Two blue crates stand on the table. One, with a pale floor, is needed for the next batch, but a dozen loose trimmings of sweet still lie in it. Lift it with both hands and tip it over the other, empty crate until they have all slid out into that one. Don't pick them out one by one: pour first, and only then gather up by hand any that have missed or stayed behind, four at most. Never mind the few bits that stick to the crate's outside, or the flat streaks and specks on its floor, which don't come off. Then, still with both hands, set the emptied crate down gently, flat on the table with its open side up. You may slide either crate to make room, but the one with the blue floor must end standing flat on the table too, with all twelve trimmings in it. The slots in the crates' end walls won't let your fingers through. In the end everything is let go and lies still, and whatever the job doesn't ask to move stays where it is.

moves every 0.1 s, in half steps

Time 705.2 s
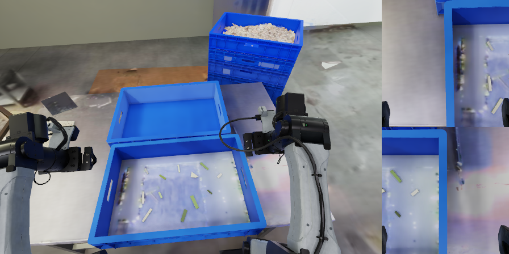C549 R554628338495589546600502508098 L407627326496588547600500508098

R498518500494500499460 L500518500494500499460
R498534500488500498460 L500534500488500498460
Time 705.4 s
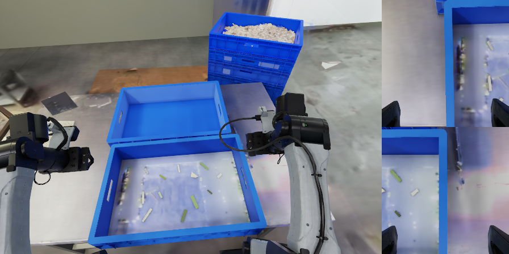C549 R554629338495589545600502508070 L407628325496589545600500508069

R496570499476500497472 L502568500476500497473
R494594503468500496493 L502592502470500498493
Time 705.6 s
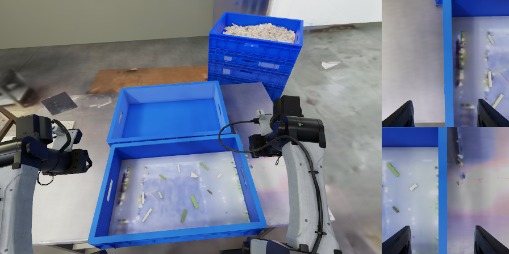C549 R554634337495592539600501508054 L408634325498592540600499508054

R491624505464500495500 L501622504464500497500
R493638507464500495500 L501636506464500499500
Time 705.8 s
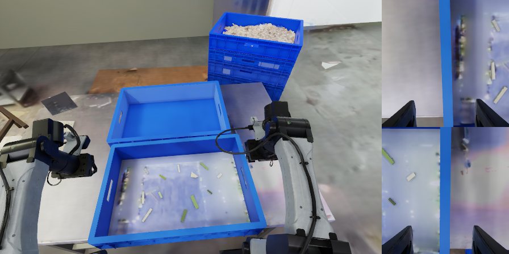C549 R553645337495596528600502509053 L408644324500596529600498507052

R497630506473502494500 L497628508474498501500
R499616510482502496500 L497616510482498502500
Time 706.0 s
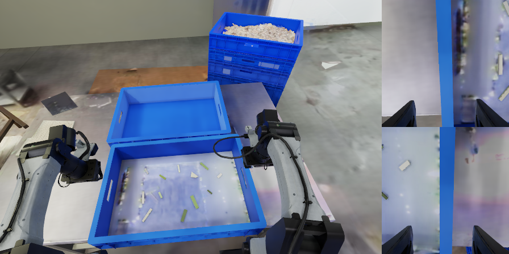C549 R552656336496598518600502509053 L409656324501598519600498507052

R500586514494502497500 L494584511494498503500
R500564516 L494562515
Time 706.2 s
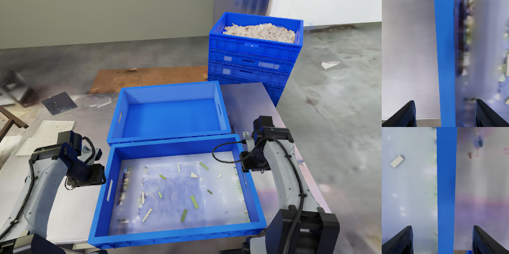C549 R553663336497599515600502508053 L408663324501599516600498507052

R498534516 L496534516
R498516512 L496516512
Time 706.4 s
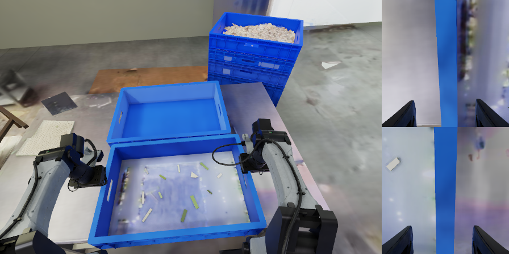C549 R553666337497599516600502508053 L408665325500598517600499507052

R497504510 L499504508
R497504504 L499502504
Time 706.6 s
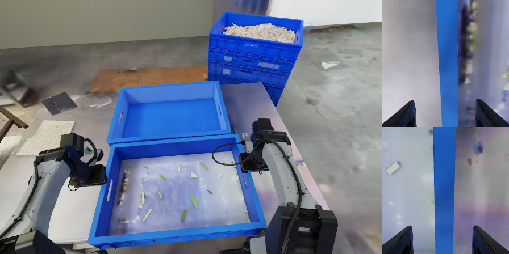C549 R553666338497598518600501508053 L408665326500598519600499507052

R496504499
R496504497 L501504496
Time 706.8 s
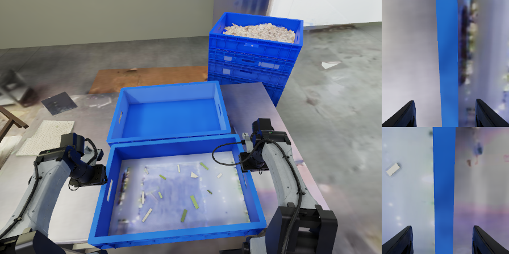C549 R553666338497598518600501508053 L408665326499598519600499507052

R497504496 L501504496
R497504496 L501504496
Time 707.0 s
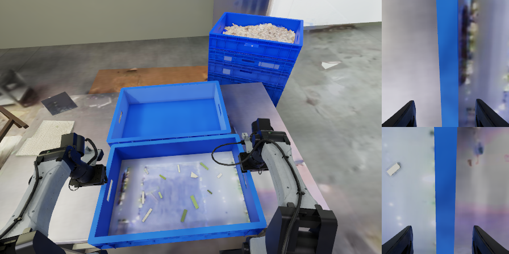C549 R552666338497598518600501508053 L408665326499598519600499507052

R498504498 L500504498
hold
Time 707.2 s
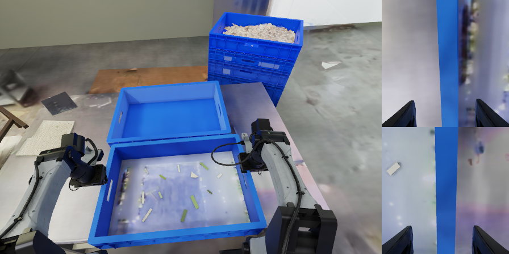C549 R552667338497598518600501508053 L408666326499598519600500508052

hold
hold
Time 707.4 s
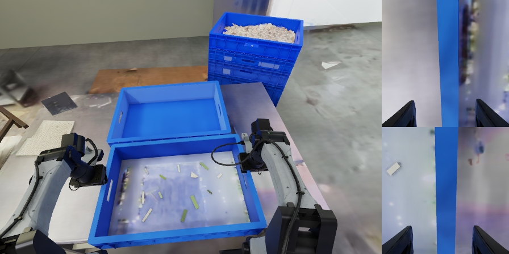C549 R552667338497598518600501508053 L408666326499598518600500508052

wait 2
R500508498 L502508498
R502516498 L504518499
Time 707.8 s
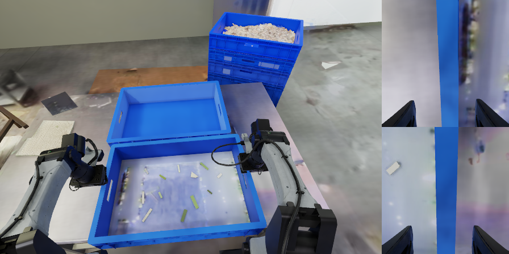C549 R552667337497599517600501508053 L408667325499598517600499508052

R502532500 L504534501
R503540504 L503542504
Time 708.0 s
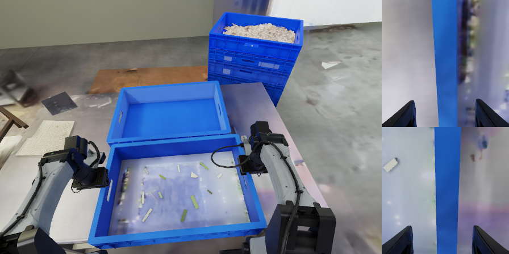C549 R552670336497599515600502508053 L409670324500599516600499507052

R505550509 L501550508
R505554511 L500554512506498501500
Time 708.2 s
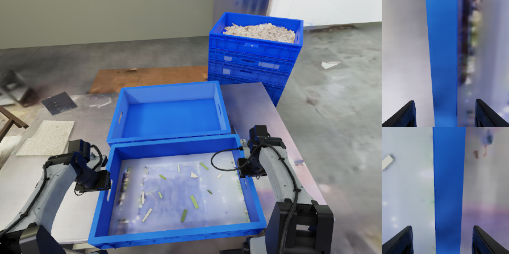C549 R552675336497599514600502508053 L409675323500599515600499508052

R506552515506500499500 L498552516508498501500
R506548517506500499500 L497548520508500501500
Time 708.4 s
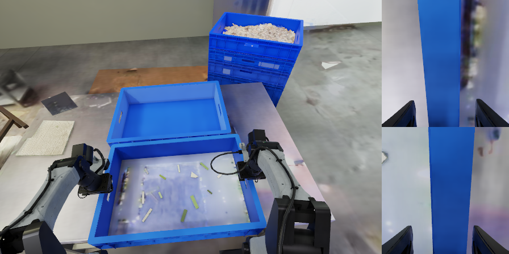C549 R552680335497599513600502508053 L409680323500599514600499508052

R506538519508500499500 L497540522510500501500
R506532519508500499500 L495532522510500501500
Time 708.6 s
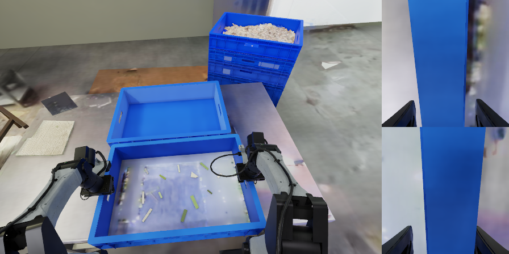C549 R552684335497599514600502508053 L409684323500599514600499508052

R506522517508500499491 L498524518508500501492
R504516515506500499491 L498518518508500501492
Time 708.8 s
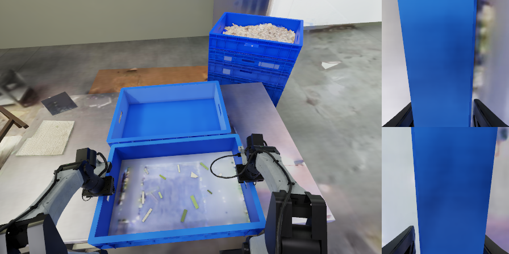C549 R552686336497599514600502508047 L409686324500599515600499508047

R504512513506500499482 L498512514506500501483
R505508511504500499487 L498508512506500501486
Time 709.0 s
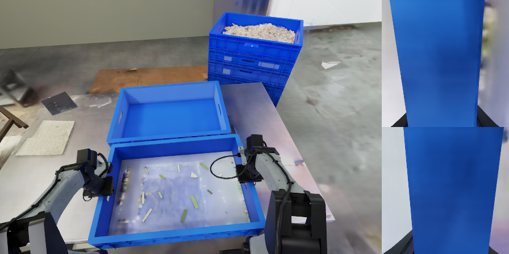C549 R552687336497599515600501508035 L409687324500599516600499508035

R505506509504500499462 L499504510504500501461
R503504506504500499468 L499502508504500501468
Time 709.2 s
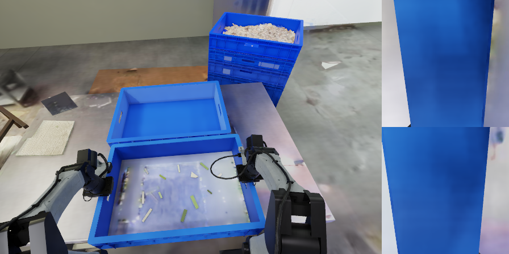C549 R553687337499599515600499507020 L409688324499599516600500508020

R497502504504498503481 L501502508504500499481
R497502504504498503481 L501502508504500499481
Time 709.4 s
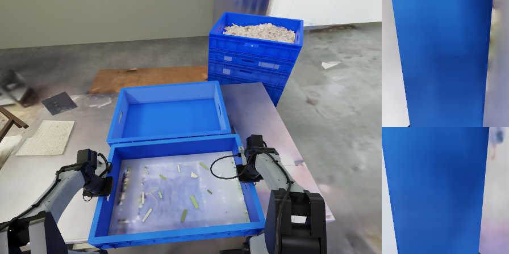C549 R553687337499599516600500507020 L409688324499599516600500508020

R497504504504498503481 L501502508504498499481
R497504504 L501502508
R499492510506498503490 L500490512506498499490
R500478514508498501490 L498478518508498501490
R499454520510498501490 L497452522512498502490
R501428524514498500490 L497426526514498502490
R499390522514498500490 L497388526514498502490
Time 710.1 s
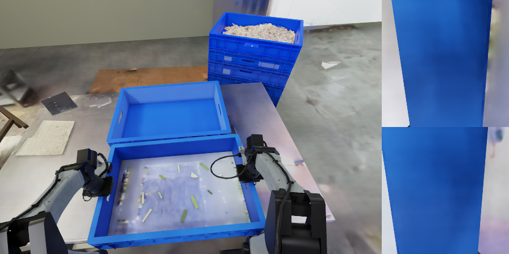C549 R553686336499599514600500507020 L409686324499599515600500507020

R499356524516498502490 L497354526516498502490
R499334524518498500490 L496330528518498502490
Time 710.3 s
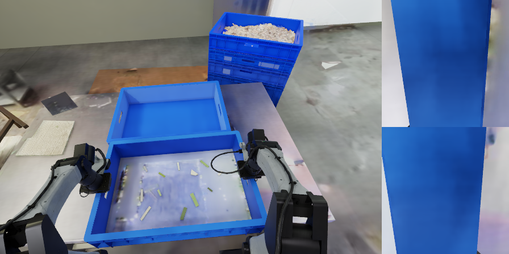C549 R553681337499599513600500507020 L409681324499599514600500507020

R500326516518498500490 L497324520520498503490
R499340504514498500490 L497338508516498502490
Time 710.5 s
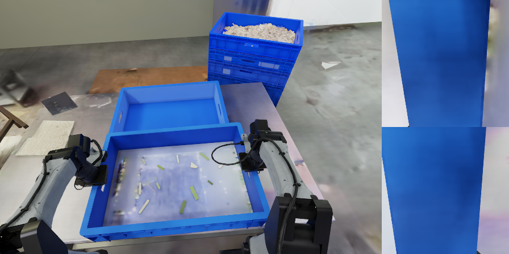C549 R553668340499599517600500507020 L409668328499599517600500506020

R499356494512498500490 L499354496514498502490
R500384488510498499490 L499380492512498502490
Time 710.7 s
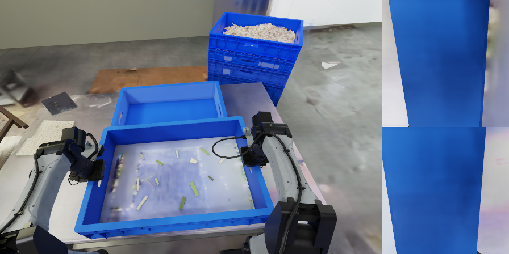C549 R553660340499598517600500507020 L409660328499598518600500506020

R499404490510498499490 L499400492510498503490
R499428492508498499490 L499426494510498503490
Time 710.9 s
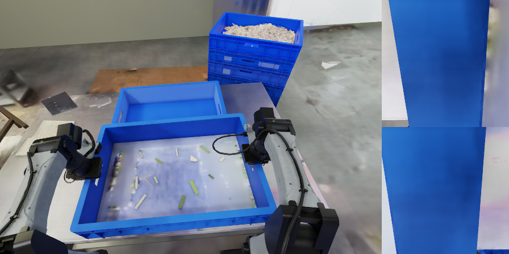C549 R553656339499599517600500507020 L409656327499598517600500506020

R499444496510498499490 L498442498510498501490
R500456502510498499490 L497452504512496502490
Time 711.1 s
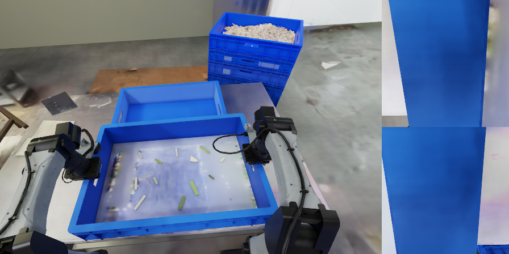C549 R553654338499599516600500507020 L409655326499599516600500506020

R499458508512498500490 L497454508514496502490
R498458512514498500490 L496454512516496502490
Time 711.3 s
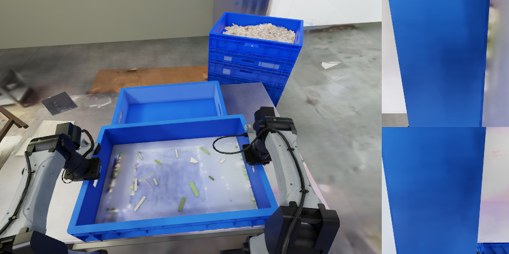C549 R553654338499599514600500507020 L409655325499599515600500506020

R498456514516498500490 L496452514518496502490
R498460514516498500490 L496456514518496502490
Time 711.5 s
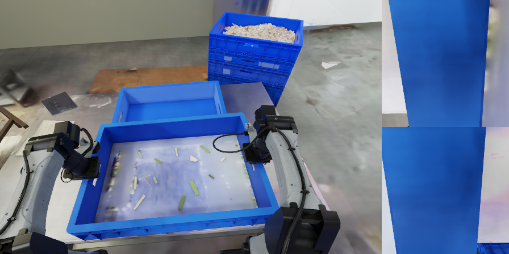C549 R553652339499599517600500507020 L409653326499599517600500506020

R499470510512498500490 L497466510514496502490
R499480504508498499490 L497478504510498503490
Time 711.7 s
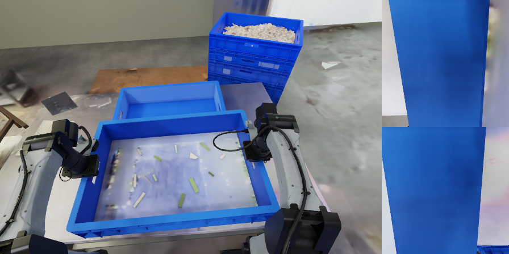C549 R553651340499598519600500507020 L409651327499598519600500507020

R500488500506498499490 L500484502508498503490
R500492498 L500488502506498501490
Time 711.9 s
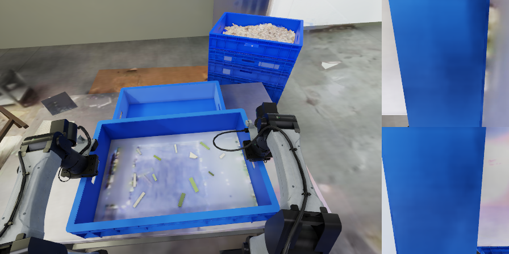C549 R553650340498598520600500507020 L409650326499598520600500507020

R500494498 L499492504
L499496506
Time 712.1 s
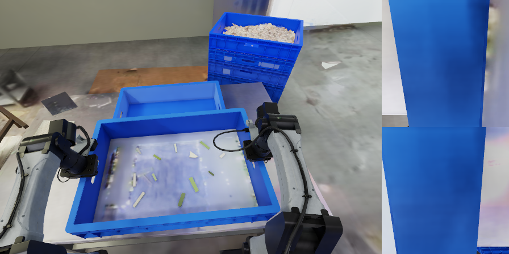C549 R553649340498598521600500507020 L409649326498598521600500507020

L497500506
L499500506
L499500506
L499500506
L499500506
L497502506
L499502504
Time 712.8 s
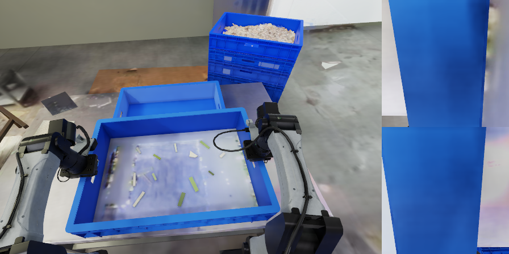C549 R553649340498598522600500507020 L409649327498598522600500507020

L499502504
hold
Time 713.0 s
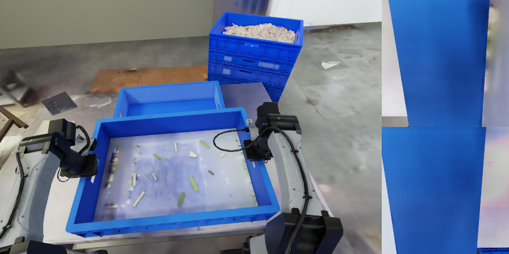C549 R553649340498598522600500507020 L409649327498597522600500507020

R500504498
R500504498
R498494512506500501490 L496494516508498501490
R497486526514500500490 L494484531516498502490
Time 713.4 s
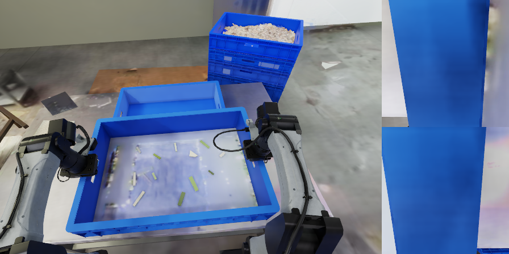C549 R553649340498597523600500507020 L408649327498597523600500507020

R494464558530500502490 L488462563532498504490
R491444586544500502490 L484440591546498506490
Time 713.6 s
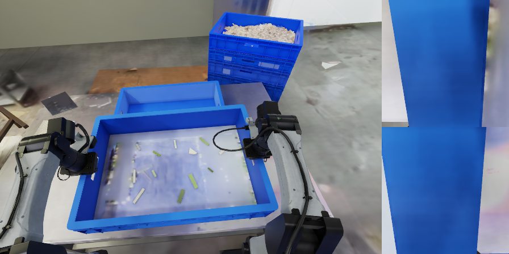C549 R552648343497596527600501507020 L408647330497596528600501507020

R487418615562500504490 L478414620561498508490
R485392639574500504490 L472396646576498508490
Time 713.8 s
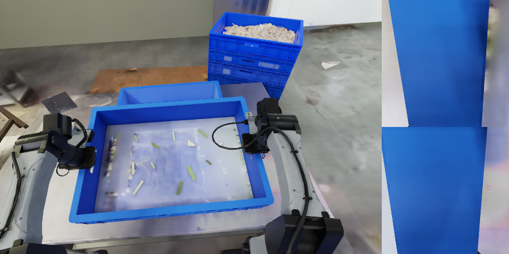C549 R551645350496592538600502508020 L407642336495592538600502507020

R484374651582500503490 L472382660584500509490
R483360659589500502490 L471372668588500508490
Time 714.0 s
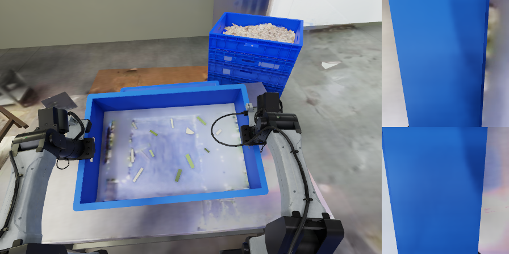C549 R550638358495585552600501507020 L405637345495585552600502507020

R480354661591500502490 L469362667591500510490
R480348663594498503490 L468352665595500511490
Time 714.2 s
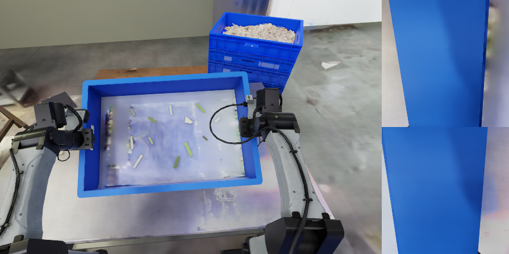C549 R549632366495576565600501506020 L404631355494576565600502506020

R478344665593498502490 L468346661591500510490
R475340668588496504490 L467340659589498510490
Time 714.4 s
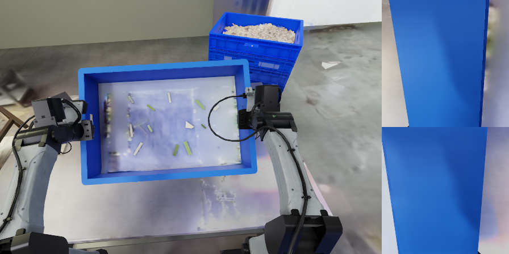C549 R547627375495566575600501506020 L403626364494566575600502506020

R476342664580496503490 L467340653581498511490
R477338656576496502490 L469336643577498510490
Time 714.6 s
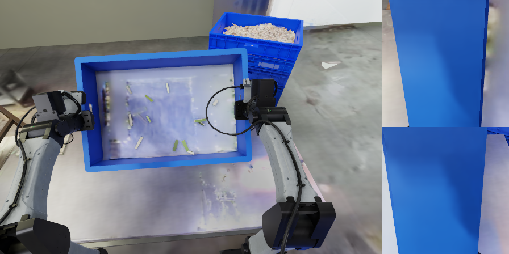C549 R546622385494558581600501506020 L401622374494558581600502506020

R479342640572498502490 L470336631573498510490
R482344631570498503490 L472336619571498510490
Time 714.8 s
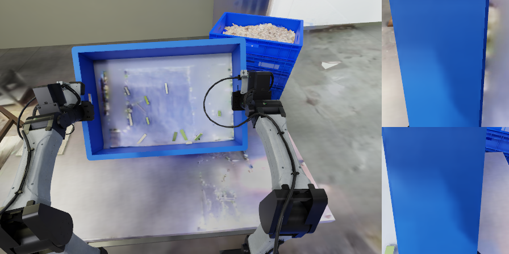C549 R544617393494551586600501506020 L399617383494551586600501506020

R484350621568498503490 L473340611569496509490
R484356617566498503490 L474344605567496511490
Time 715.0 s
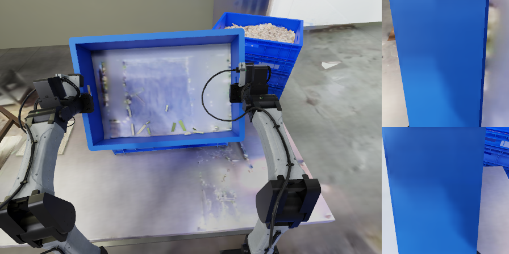C549 R542613401494545589600501506020 L398613390494545589600501506020

R485362615568498503490 L474350601569496511490
R487366613570498503490 L477354600573496512490
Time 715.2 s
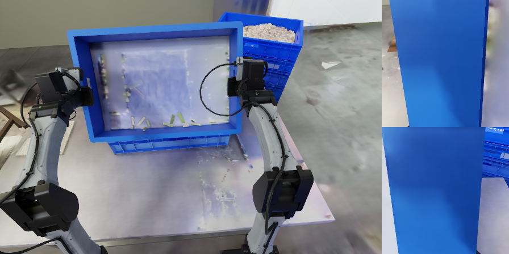C549 R541610408494539592600501506020 L397611398494540592600501506020

R489370612580498505490 L479356598581496511490
R489370610590500506490 L481354598591496512490
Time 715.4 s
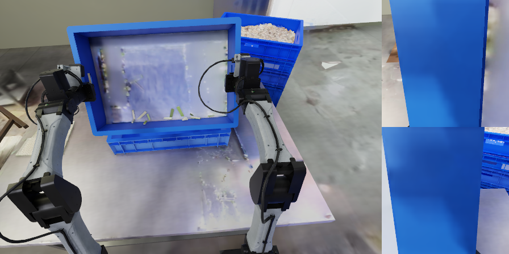C549 R540610415494532595600501506020 L395611405494533594600501506020

R493372600600500507490 L484354589601498514490
R494370588608500508490 L488348575611496515490
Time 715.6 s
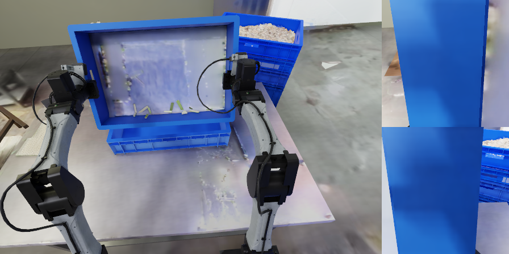C549 R539610423494521598600501506020 L394612414494522597600501506020

R497376566612498509490 L491350551615496515490
R499382550616498510490 L495356534619496516490
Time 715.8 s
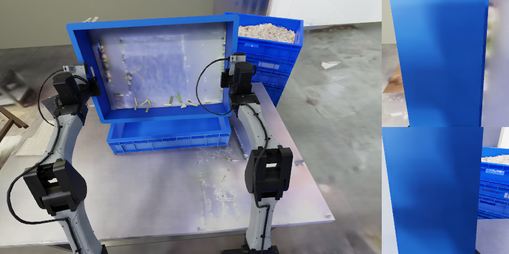C549 R538609429494508599600501506020 L393611419494509599600501506020

R502392531618498510490 L498368514621496514490
R506404515620498510490 L503378496623496515490
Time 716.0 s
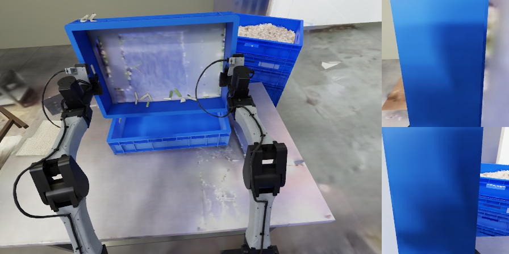C549 R537609433493494600600501507020 L393611424494495600600501506020

R509412495618498510490 L505386476621496514490
R509416477618498510490 L508390459621496514490
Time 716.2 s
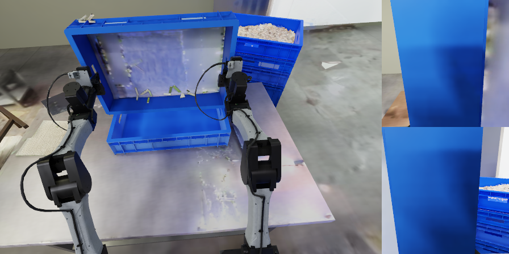C549 R537610436493481598600500507020 L392612427494482598600501506020

R514416459616498510490 L510390439619496514490
R516414444614498509490 L512386423617496514490
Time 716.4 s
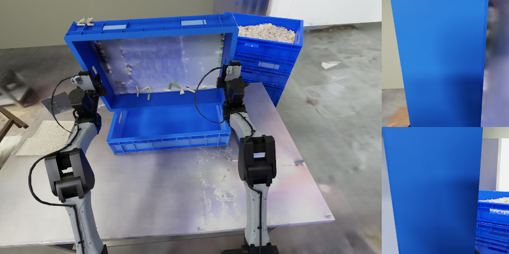C549 R536611438493472596600500507020 L392613429494473596600500507020

R518410430610498509490 L516382409613494513490
R521402420606498508490 L518378399609496513490
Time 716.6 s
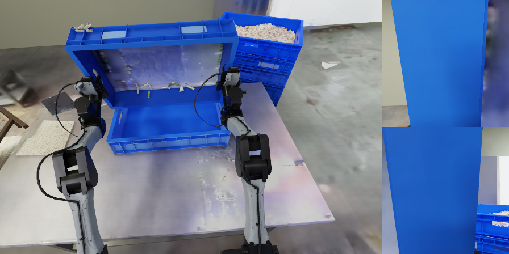C549 R536615439493455589600500508020 L391616429494456590600500507020

R522390410600500509490 L519366392603496512490
R525380401598500509490 L522352384601496512490
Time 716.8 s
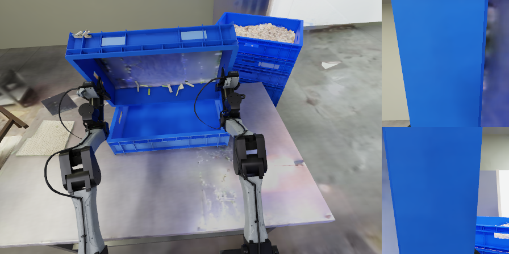C549 R535615439493447585600500508020 L391618429493448585600500508020

R527374393596500509490 L523344374599496511490
R529382389591500510490 L523352372595496511490
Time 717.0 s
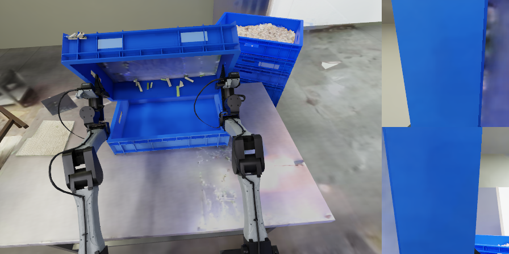C549 R535610437493436576600499509020 L391613426494437577600500508020

R529396393584500509490 L525368376587496512490
R529416401576500508490 L524388384577496510490
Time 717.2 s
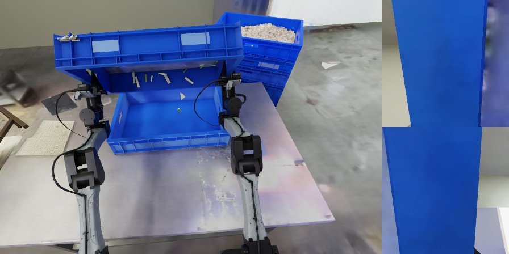C549 R535601430494421561600499509020 L391603419494422562600499508020

R529438417561500508490 L522412400565496509490
R527458431548500506490 L521432418552496507490
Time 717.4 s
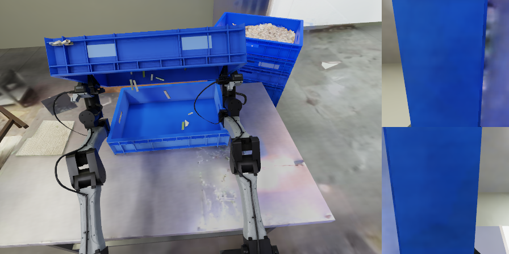C549 R536595425495413550600499509020 L391597414495414551600499509020

R527478451532502504490 L520456440536496505490
R526494471520502505490 L520472458524496505490
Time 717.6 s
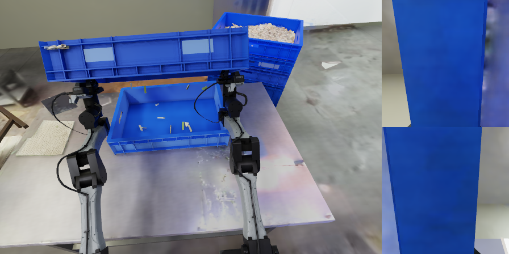C549 R536592422495410543600499509020 L392594411495410544600499509020

R524508487512502504490 L518484474514496504490
R525514497506502503490 L517488482510496503490
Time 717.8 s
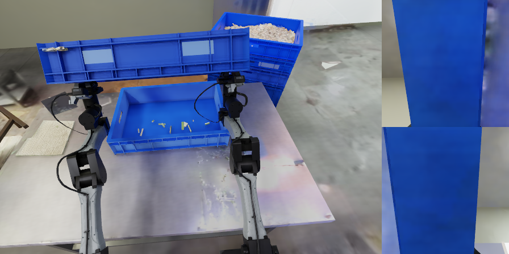C549 R536591420495409541600499509020 L392594409495410542600499509020

R522516501499502504490 L516490488503496504490
R522514505494502503490 L517488490497496504490
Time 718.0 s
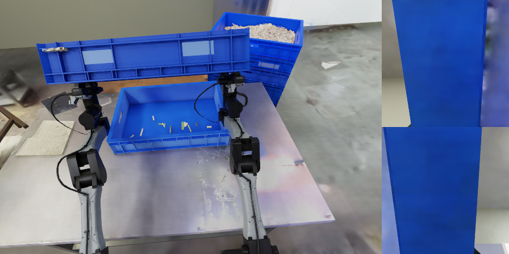C549 R536592420495409541600499509020 L392594409495409542600499509020

R522512505482502502490 L517484492486496502490
R519498507472502500490 L517470494475496503490
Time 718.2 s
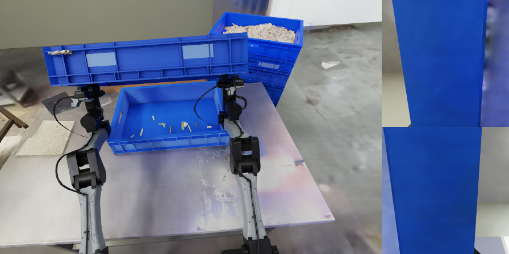C549 R536599423495413549600499509020 L392601412495413550600500509020

R520464489468502500490 L517438480469496502490
R519424464472502500490 L518402456475496503490
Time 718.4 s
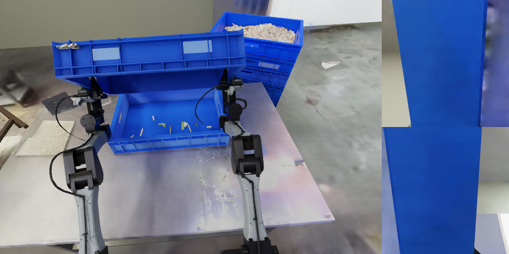C549 R537605427494423563600500509020 L392606416495423564600500509020

R520402442476502499490 L517380434479496503490
R518394430478502499490 L516374423481496504490
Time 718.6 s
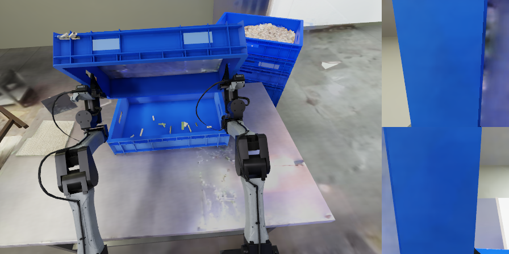C549 R538602425494431572600500509020 L393603414494432573600500508020

R516406427476502499490 L515386419479496503490
R513426433472502498490 L512406425475496505490
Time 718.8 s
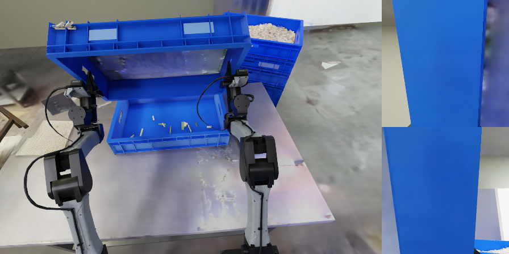C549 R538597421494438578600500509020 L394598410494439579600501508020

R512448437466500497490 L510430429469496504490
R512466441462500497490 L509446433463494503490
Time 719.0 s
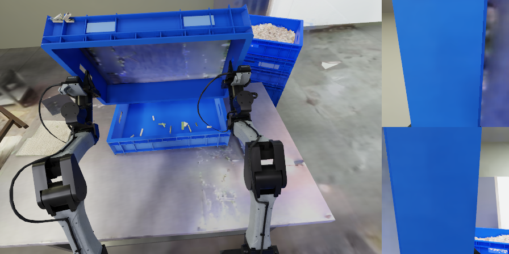C549 R539596418493448585600501508020 L394597407494449586600501508020

R514478439458500496490 L510460429461494505490
R513482435458500496490 L510464425461494505490
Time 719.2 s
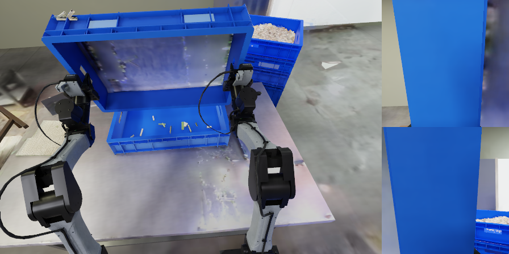C549 R540598415493462592600501508020 L395599404493463593600501507020

R514484427458500496490 L509468416461494505490
R515486421460500497490 L508468412461494505490
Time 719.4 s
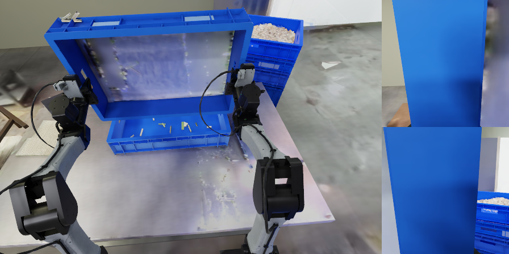C549 R541600411493478597600501508020 L396601400493479597600501507020

R515492415460500495490 L509474406461494505490
R516500413460500495490 L507484404461496505490
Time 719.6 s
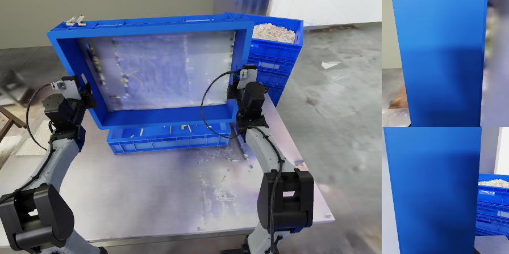C549 R542603405493493599600501507020 L397604395494494600600501507020

R514516411458500494490 L505502402461494505490
R514530409456500494490 L505518402457496504490
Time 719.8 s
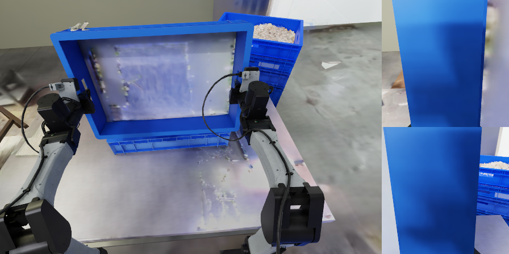C549 R543606398493508599600501507020 L398607388494509599600501506020

R516550407452500494490 L505536402455496504490
R518562408450500493490 L505550402453496504490
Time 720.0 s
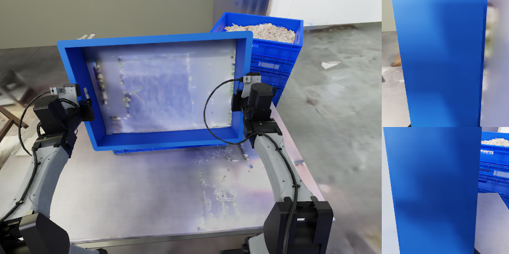C549 R544613391494524597600501506020 L400614381494525597600501506020

R519576406450500493490 L507566400453496504490
R519588406450500493490 L505576400451496504490
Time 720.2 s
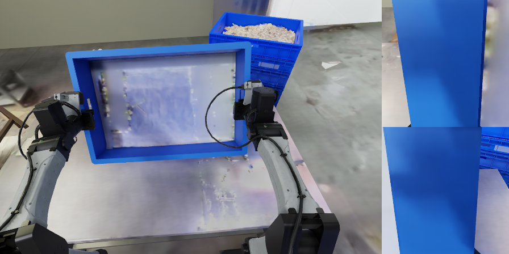C549 R546621383494541591600501506020 L401622374495542591600501505020

R519600402448500495490 L506586396451496504490
R520606400446500495490 L506592394449496501490
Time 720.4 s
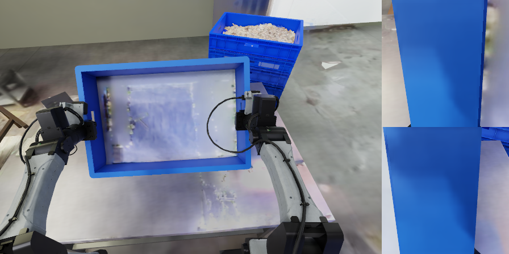C549 R547631375495556583600501505020 L403632366496557582600501505020

R520608394446498495490 L509598388449496501490
R521610388444498495490 L510600384447496501490
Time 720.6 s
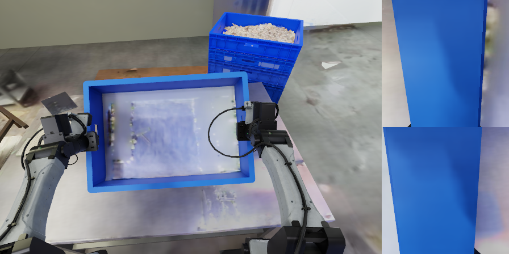C549 R549641366496569572600501505020 L404641357496570571600501505020

R520610378442498494490 L513600373446496499490
R522612368440498494490 L514602365444496498490
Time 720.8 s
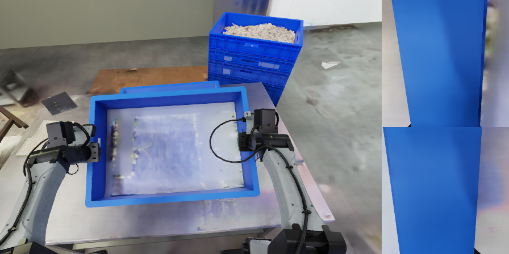C549 R550650357496580559600501505020 L405650347497581559600500505020

R518602369446498495490 L514594365448496497490
R517592373448498495490 L516586369452496498490
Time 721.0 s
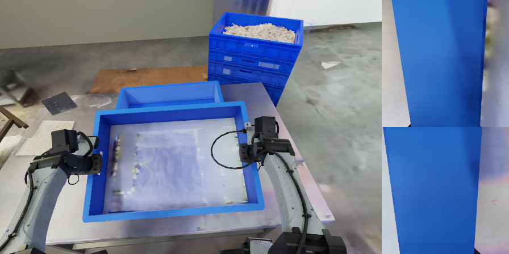C549 R551658347497588547600501506020 L407658337497589546600501505020

R512568397460498497490 L512564393464496497490
R509550416468498498490 L509548414472496498490
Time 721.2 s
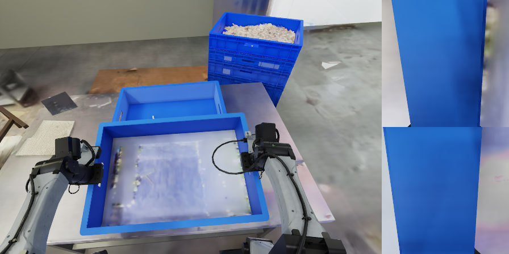C549 R553663340497593537600501506020 L408663328497593537600501506020

R505530446480498499490 L505528448484498500490
R503516466488498498490 L502514470492498499490
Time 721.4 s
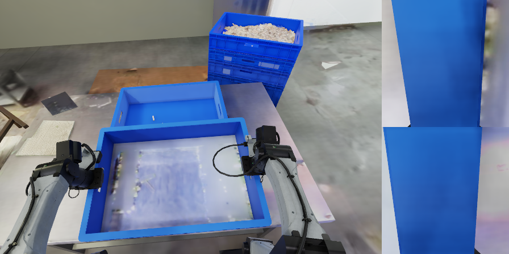C549 R553664337497594534600501506020 L408664325497594533600501506020

R499510476494498499490 L500508482
R499508480 L500508486
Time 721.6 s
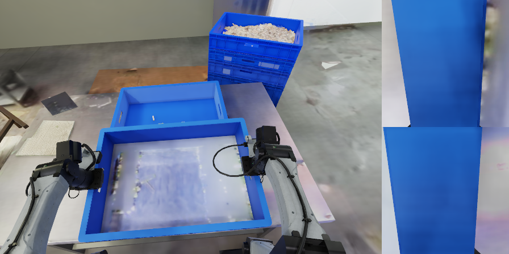C549 R553664337497594534600501506020 L408664325497594533600501506020

R499508480 L500508486
R501510480494498499490 L500508486
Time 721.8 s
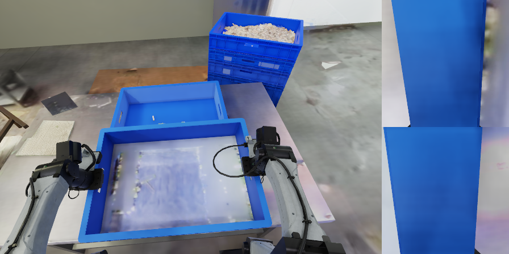C549 R553664336497594534600500506020 L408664325497594533600501506020

R498508482494498499490 L500508488
R498508484 L499506490
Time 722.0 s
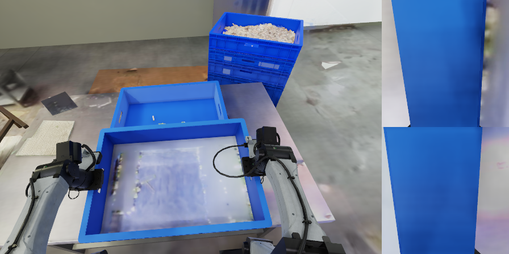C549 R553665336498594534600500506020 L408664325497594533600501506020

R498508484 L499506490
R498508486 L499506492
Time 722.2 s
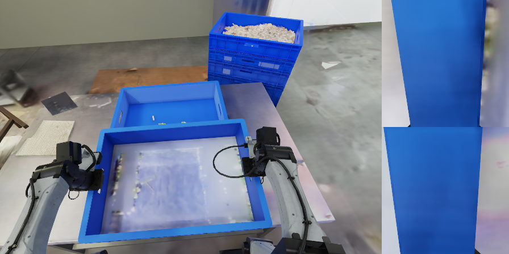C549 R553665336498594533600500506020 L408665324497594533600501506020

R498506488 L499506492
R498506488 L499504492
R498506488 L499504494
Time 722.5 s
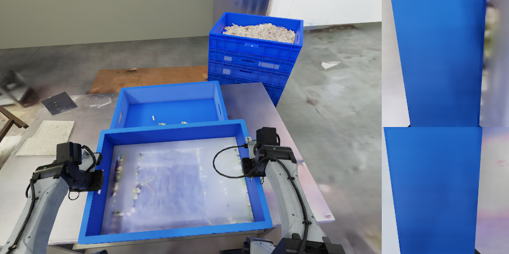C549 R553665335498594533600500506020 L408665324497595532600501506020

R499504490
R499504494
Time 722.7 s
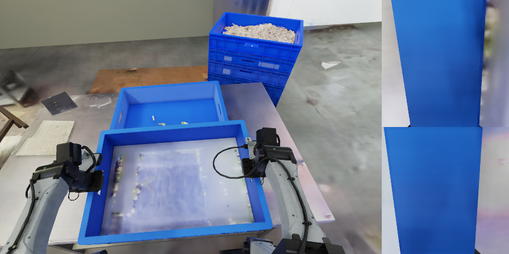C549 R553665335498595532600500506020 L408665323497595532600501506020

R499502496
R499502496
R499502496
R499502496
R499502496
R499502496
R498502498
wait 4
R499512496490500501490 L500510498492500499490
R499522492482500500490 L503520496484500498490
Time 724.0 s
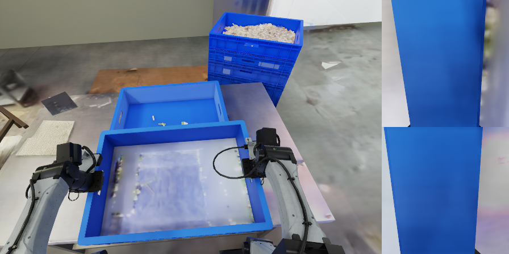C549 R553665334498595531600500506020 L409666323497595531600501506020

R497548490474498499490 L503548492476498497490
R497572492468498500490 L503572492468498496490
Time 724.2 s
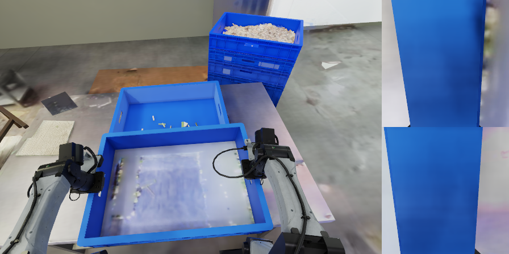C549 R553669334498597526600500506020 L409669322498597525600501506020

R497584496472498500490 L503584496474498497490
R497590496478500499490 L502590498480498497490
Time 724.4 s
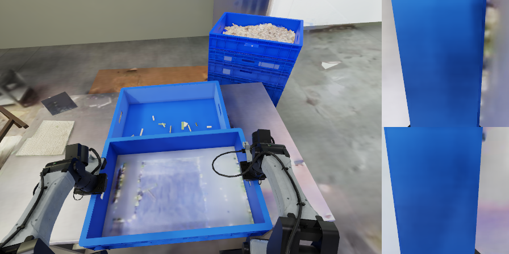C549 R553675333499598519600500507020 L409675321498598518600501506020

R496578499488500500490 L502580502488498498490
R496566503494500501490 L501566508494498497490
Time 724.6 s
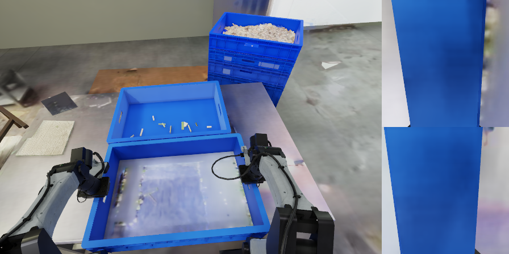C549 R554680332499599516600500507020 L409680320499599515600501506020

R495552507 L501552510
R495544509 L501546510
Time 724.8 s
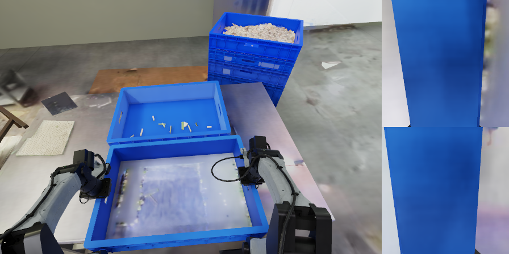C549 R554684332499599516600500506020 L409684321499599515600501506020

R495540505 L501540506
R496538503 L501538504
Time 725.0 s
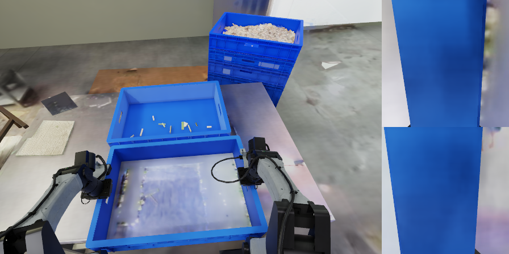C549 R554686333499599517600500506020 L409686321499599516600500506020

R494532497492500501490 L502532498494498499490
R495528491490500503490 L503528492490498497490
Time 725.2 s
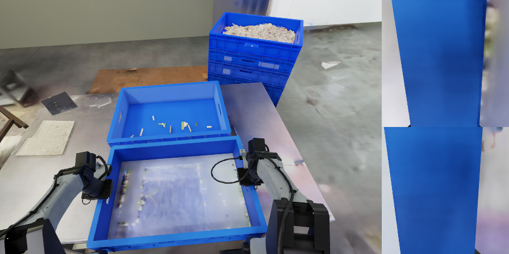C549 R554687333499599517600500506020 L409687321499599516600500506020

R494530483486500502490 L504528486488498496490
R493534479484500502490 L505532480484498496490
R493532479484500502533 L505532480486498496533
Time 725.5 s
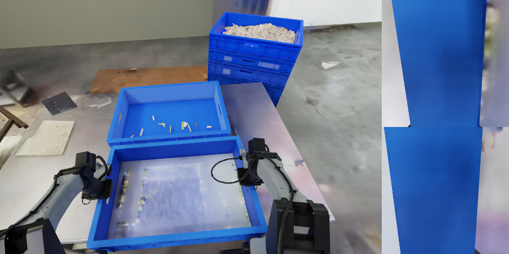C549 R553687333499599517600500507022 L409687322498599517600500507022

R495532479484500502533 L504530482486498496533
R494526481486502502527 L507526479484504496526
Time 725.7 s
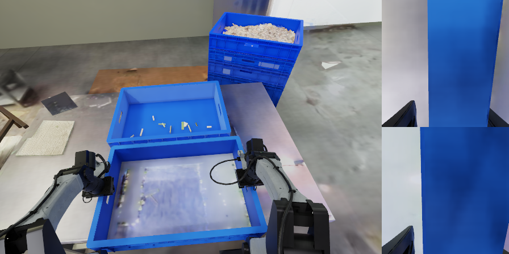C549 R552687332499599515599499511051 L408686325497597523599500513052

R500522486487508504500 L512528455474512497500
R502508488489510505500 L513518445468516496500
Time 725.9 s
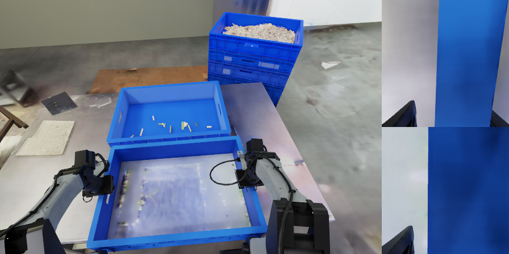C549 R552687331499599514599499513051 L408686326497597524599500515052

R501496490489512505500 L514506443468518496500
R503458492493514505500 L514470441468520496500
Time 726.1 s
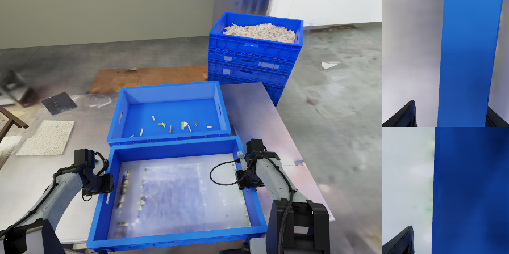C549 R552686330499599512599499513051 L407684327496597525599500516052

R503424496497514504500 L515444433470520496500
R506388489505514505540 L517412422474520497540
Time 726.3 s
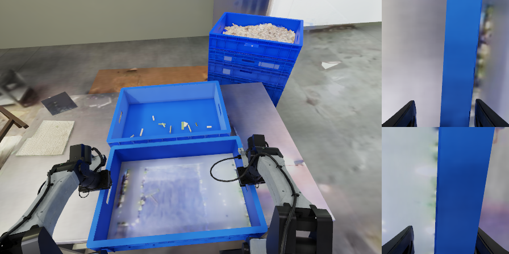C549 R552678331499599515599499513060 L407675328496596529599500516061

R505372474509514505540 L520396408478520497540
R506384454509514507528 L523410390478520497528
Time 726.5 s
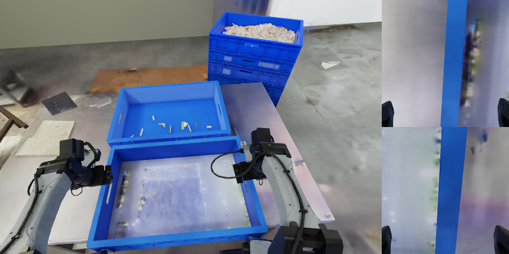C549 R552666331500598522599497514092 L407662327494593535599500516093

R508402443509514507508 L522432380478520497507
R508440441505514509500 L520472378472520496500
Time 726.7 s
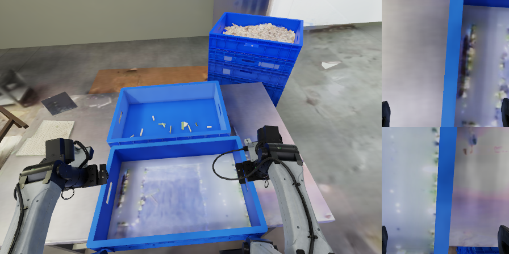C549 R553657326501596528599495513097 L408653322493591541599500517097

R505464448501514510500 L521498388470522496500
R502488470496512512500 L520524412464524495500
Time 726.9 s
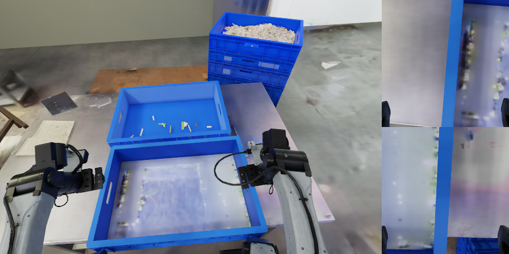C549 R554653321501596530599495513097 L408649317492590543598500518097

R501502492494512511500 L519538432462526495500
R501508506494512511500 L519544448462526495500
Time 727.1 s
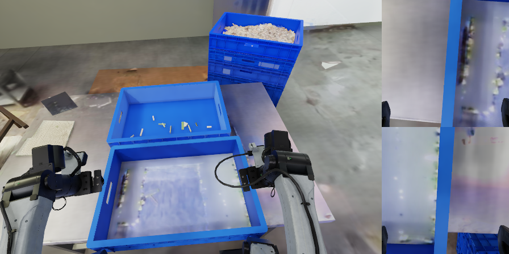C549 R554653320500596529599496514097 L408649316493590542599500517097

R500508512497514510500 L516544454464524495500
R502508512497514510500 L516542456466522495500
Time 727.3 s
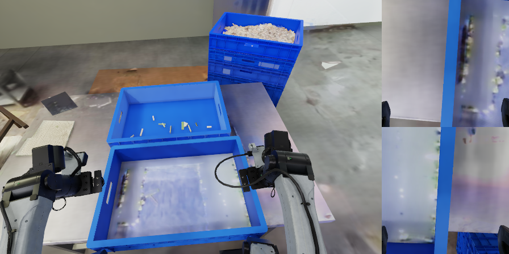C549 R553653319500596528599496514097 L408649315493591541599500516097

R502508514497514510500 L514542455466522497500
R502506514499514510500 L514538457468522498500
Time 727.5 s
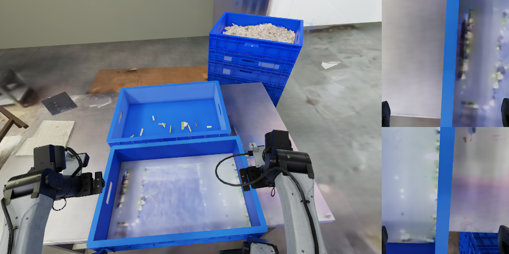C549 R554653320499596527599498512097 L409650314495593538599500514097

R500504512499510506500 L511530461474518499500
R499498508501508504500 L510522467480514499500
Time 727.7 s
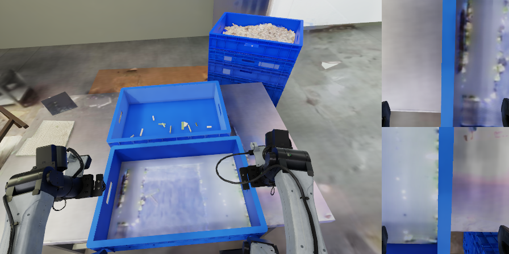C549 R554654320498597526600500509097 L409652313496594533599500511097

R499496508 L507514475486512498500
R501498506 L506512483490508499500
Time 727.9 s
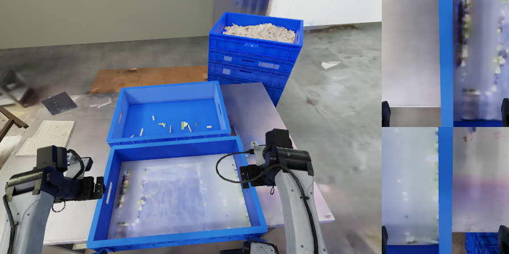C549 R554653321497596527600501508097 L410653311498595530600500508097

L503508490494504499500
L503506496
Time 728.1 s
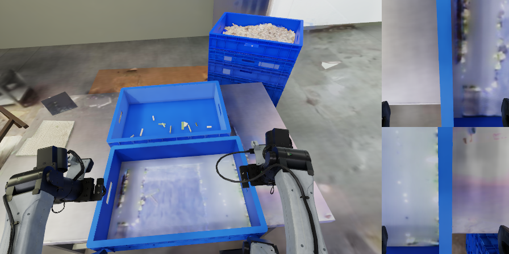C549 R554653321497596527600501507097 L410653310498596528600500506097

hold
hold
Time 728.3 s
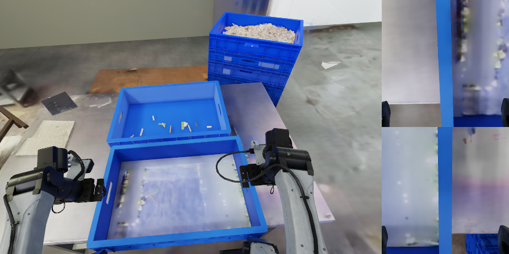C549 R554653321497596527600501507097 L410654310498596528600500506097

hold
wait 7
L504496519
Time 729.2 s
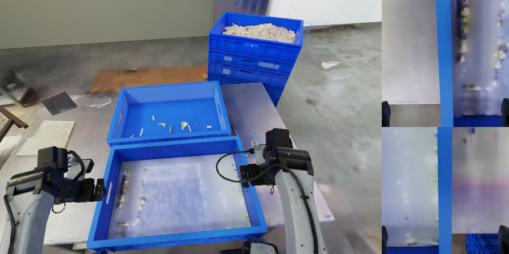C549 R554653321497596527600501507097 L410654310498596528600500507097

L509492536504498501500
L519482569508500501500
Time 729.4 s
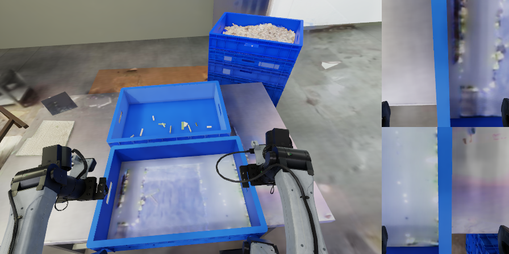C549 R554653321497596527600501507097 L412655312500597526600498506097

L523466598514498504500
L531454631520496505500
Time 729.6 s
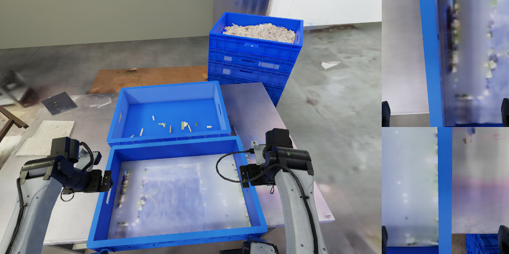C549 R554653321497596527600501508097 L415654320501596528600498504097

L534450650522494505500
L537450660522492505500
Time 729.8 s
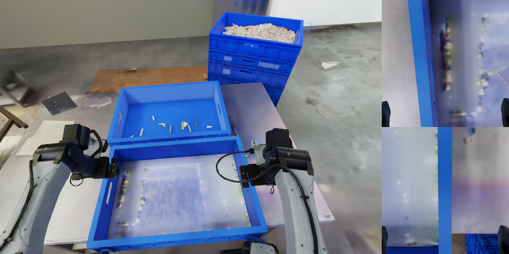C549 R554653321497596527600501508097 L419651331501595531600498503097

L538448665522492505500
L539448663522492505500
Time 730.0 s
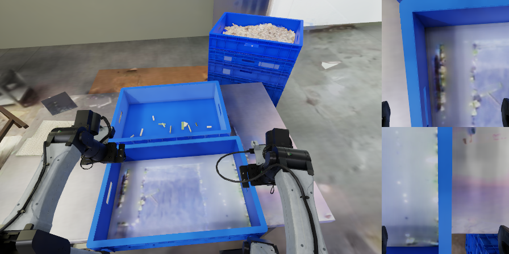C549 R554653321497596527600501508097 L421649341500594533600498504097

L539450661522492505500
L533454642518492504500
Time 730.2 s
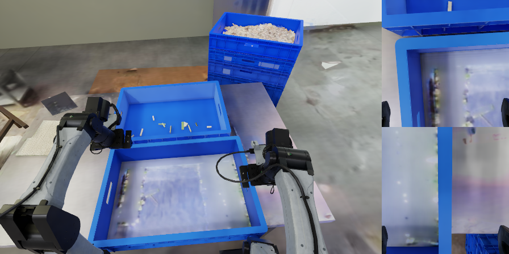C549 R554653321497596527600501508097 L426645358500592539600498504097

L528458623516492504500
L519468587510494503500
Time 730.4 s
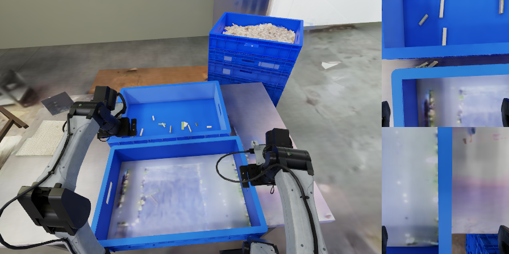C549 R554653321497596527600501508097 L429643369499590544600498505097

L512476560505494505500
L504486527501496504500
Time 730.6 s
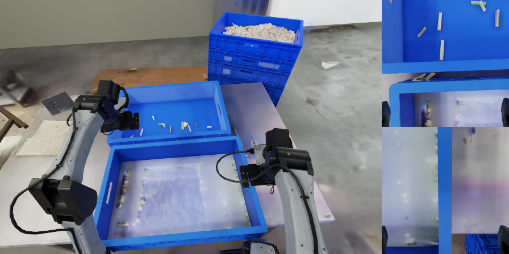C549 R554653321497596527600501508097 L431641375499589546600498506097

L499492508
L497496496
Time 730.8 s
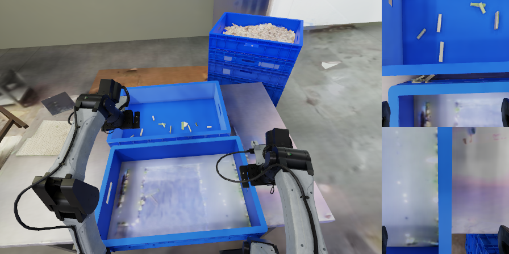C549 R554653321497596527600501508097 L431641375499589545600498506097

L496494497
L496494499
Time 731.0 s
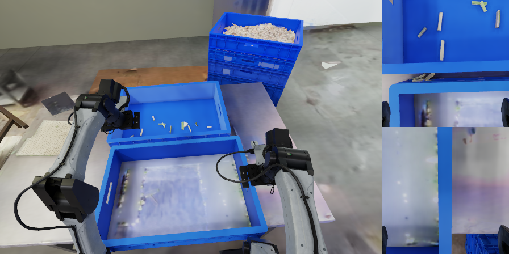C549 R554653321497596527600501508097 L431641375498590545600499507097

L498494502
L498496502
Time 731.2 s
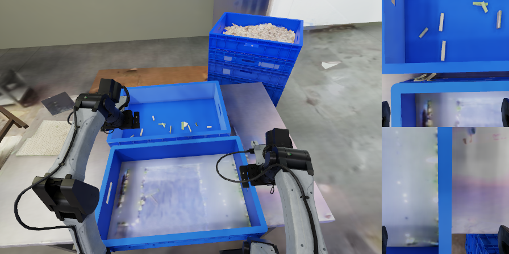C549 R554653321497596527600501508097 L430641375497589545600499507097

hold
hold
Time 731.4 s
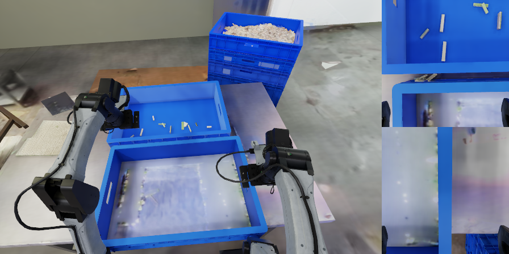C549 R554653321497596527600501508097 L430640375497589545600500507097

hold
hold
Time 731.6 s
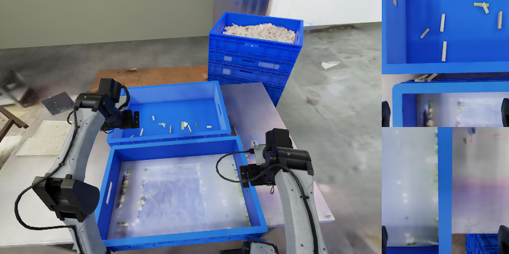C549 R554653321497596527600501508097 L430640375497589545600500507097

hold
hold
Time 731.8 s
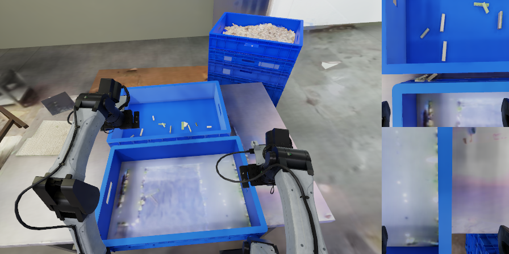C549 R554654321497596527600501508097 L430641375497589545600500507097

hold
hold
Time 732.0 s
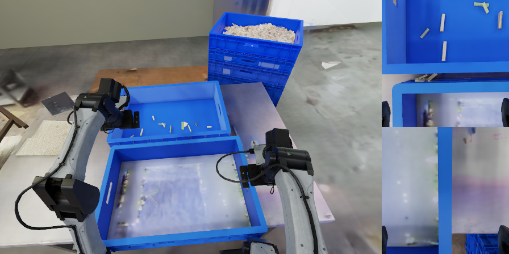C549 R554654321497596527600501508097 L430641375497589545600500507097

hold
hold
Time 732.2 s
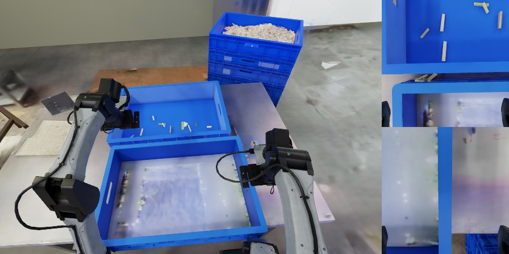C549 R554654321497596527600501508097 L430641375497589545600500507097

hold
hold
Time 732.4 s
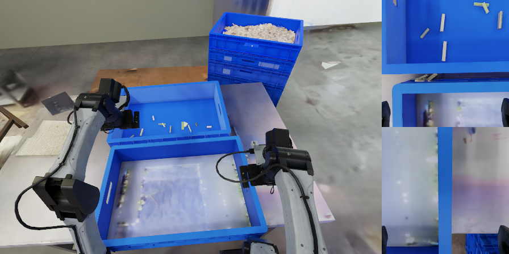C549 R554654321497596527600501508097 L430641375497589545600500507097

hold
hold
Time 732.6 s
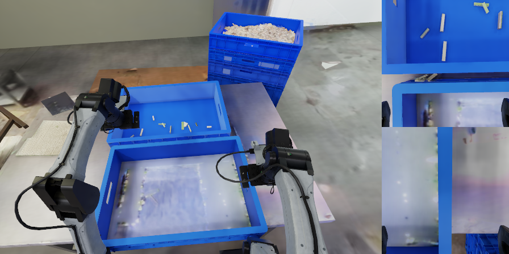C549 R554654321497596527600501508097 L430641375497589545600500507097

hold
hold
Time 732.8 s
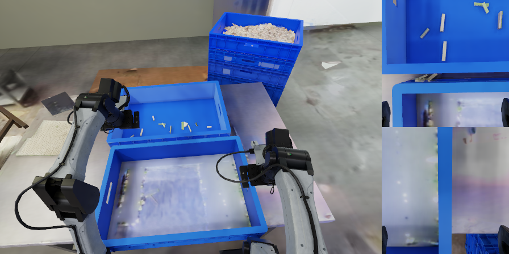C549 R554654321497596527600501508097 L430641375497589545600500507097

done
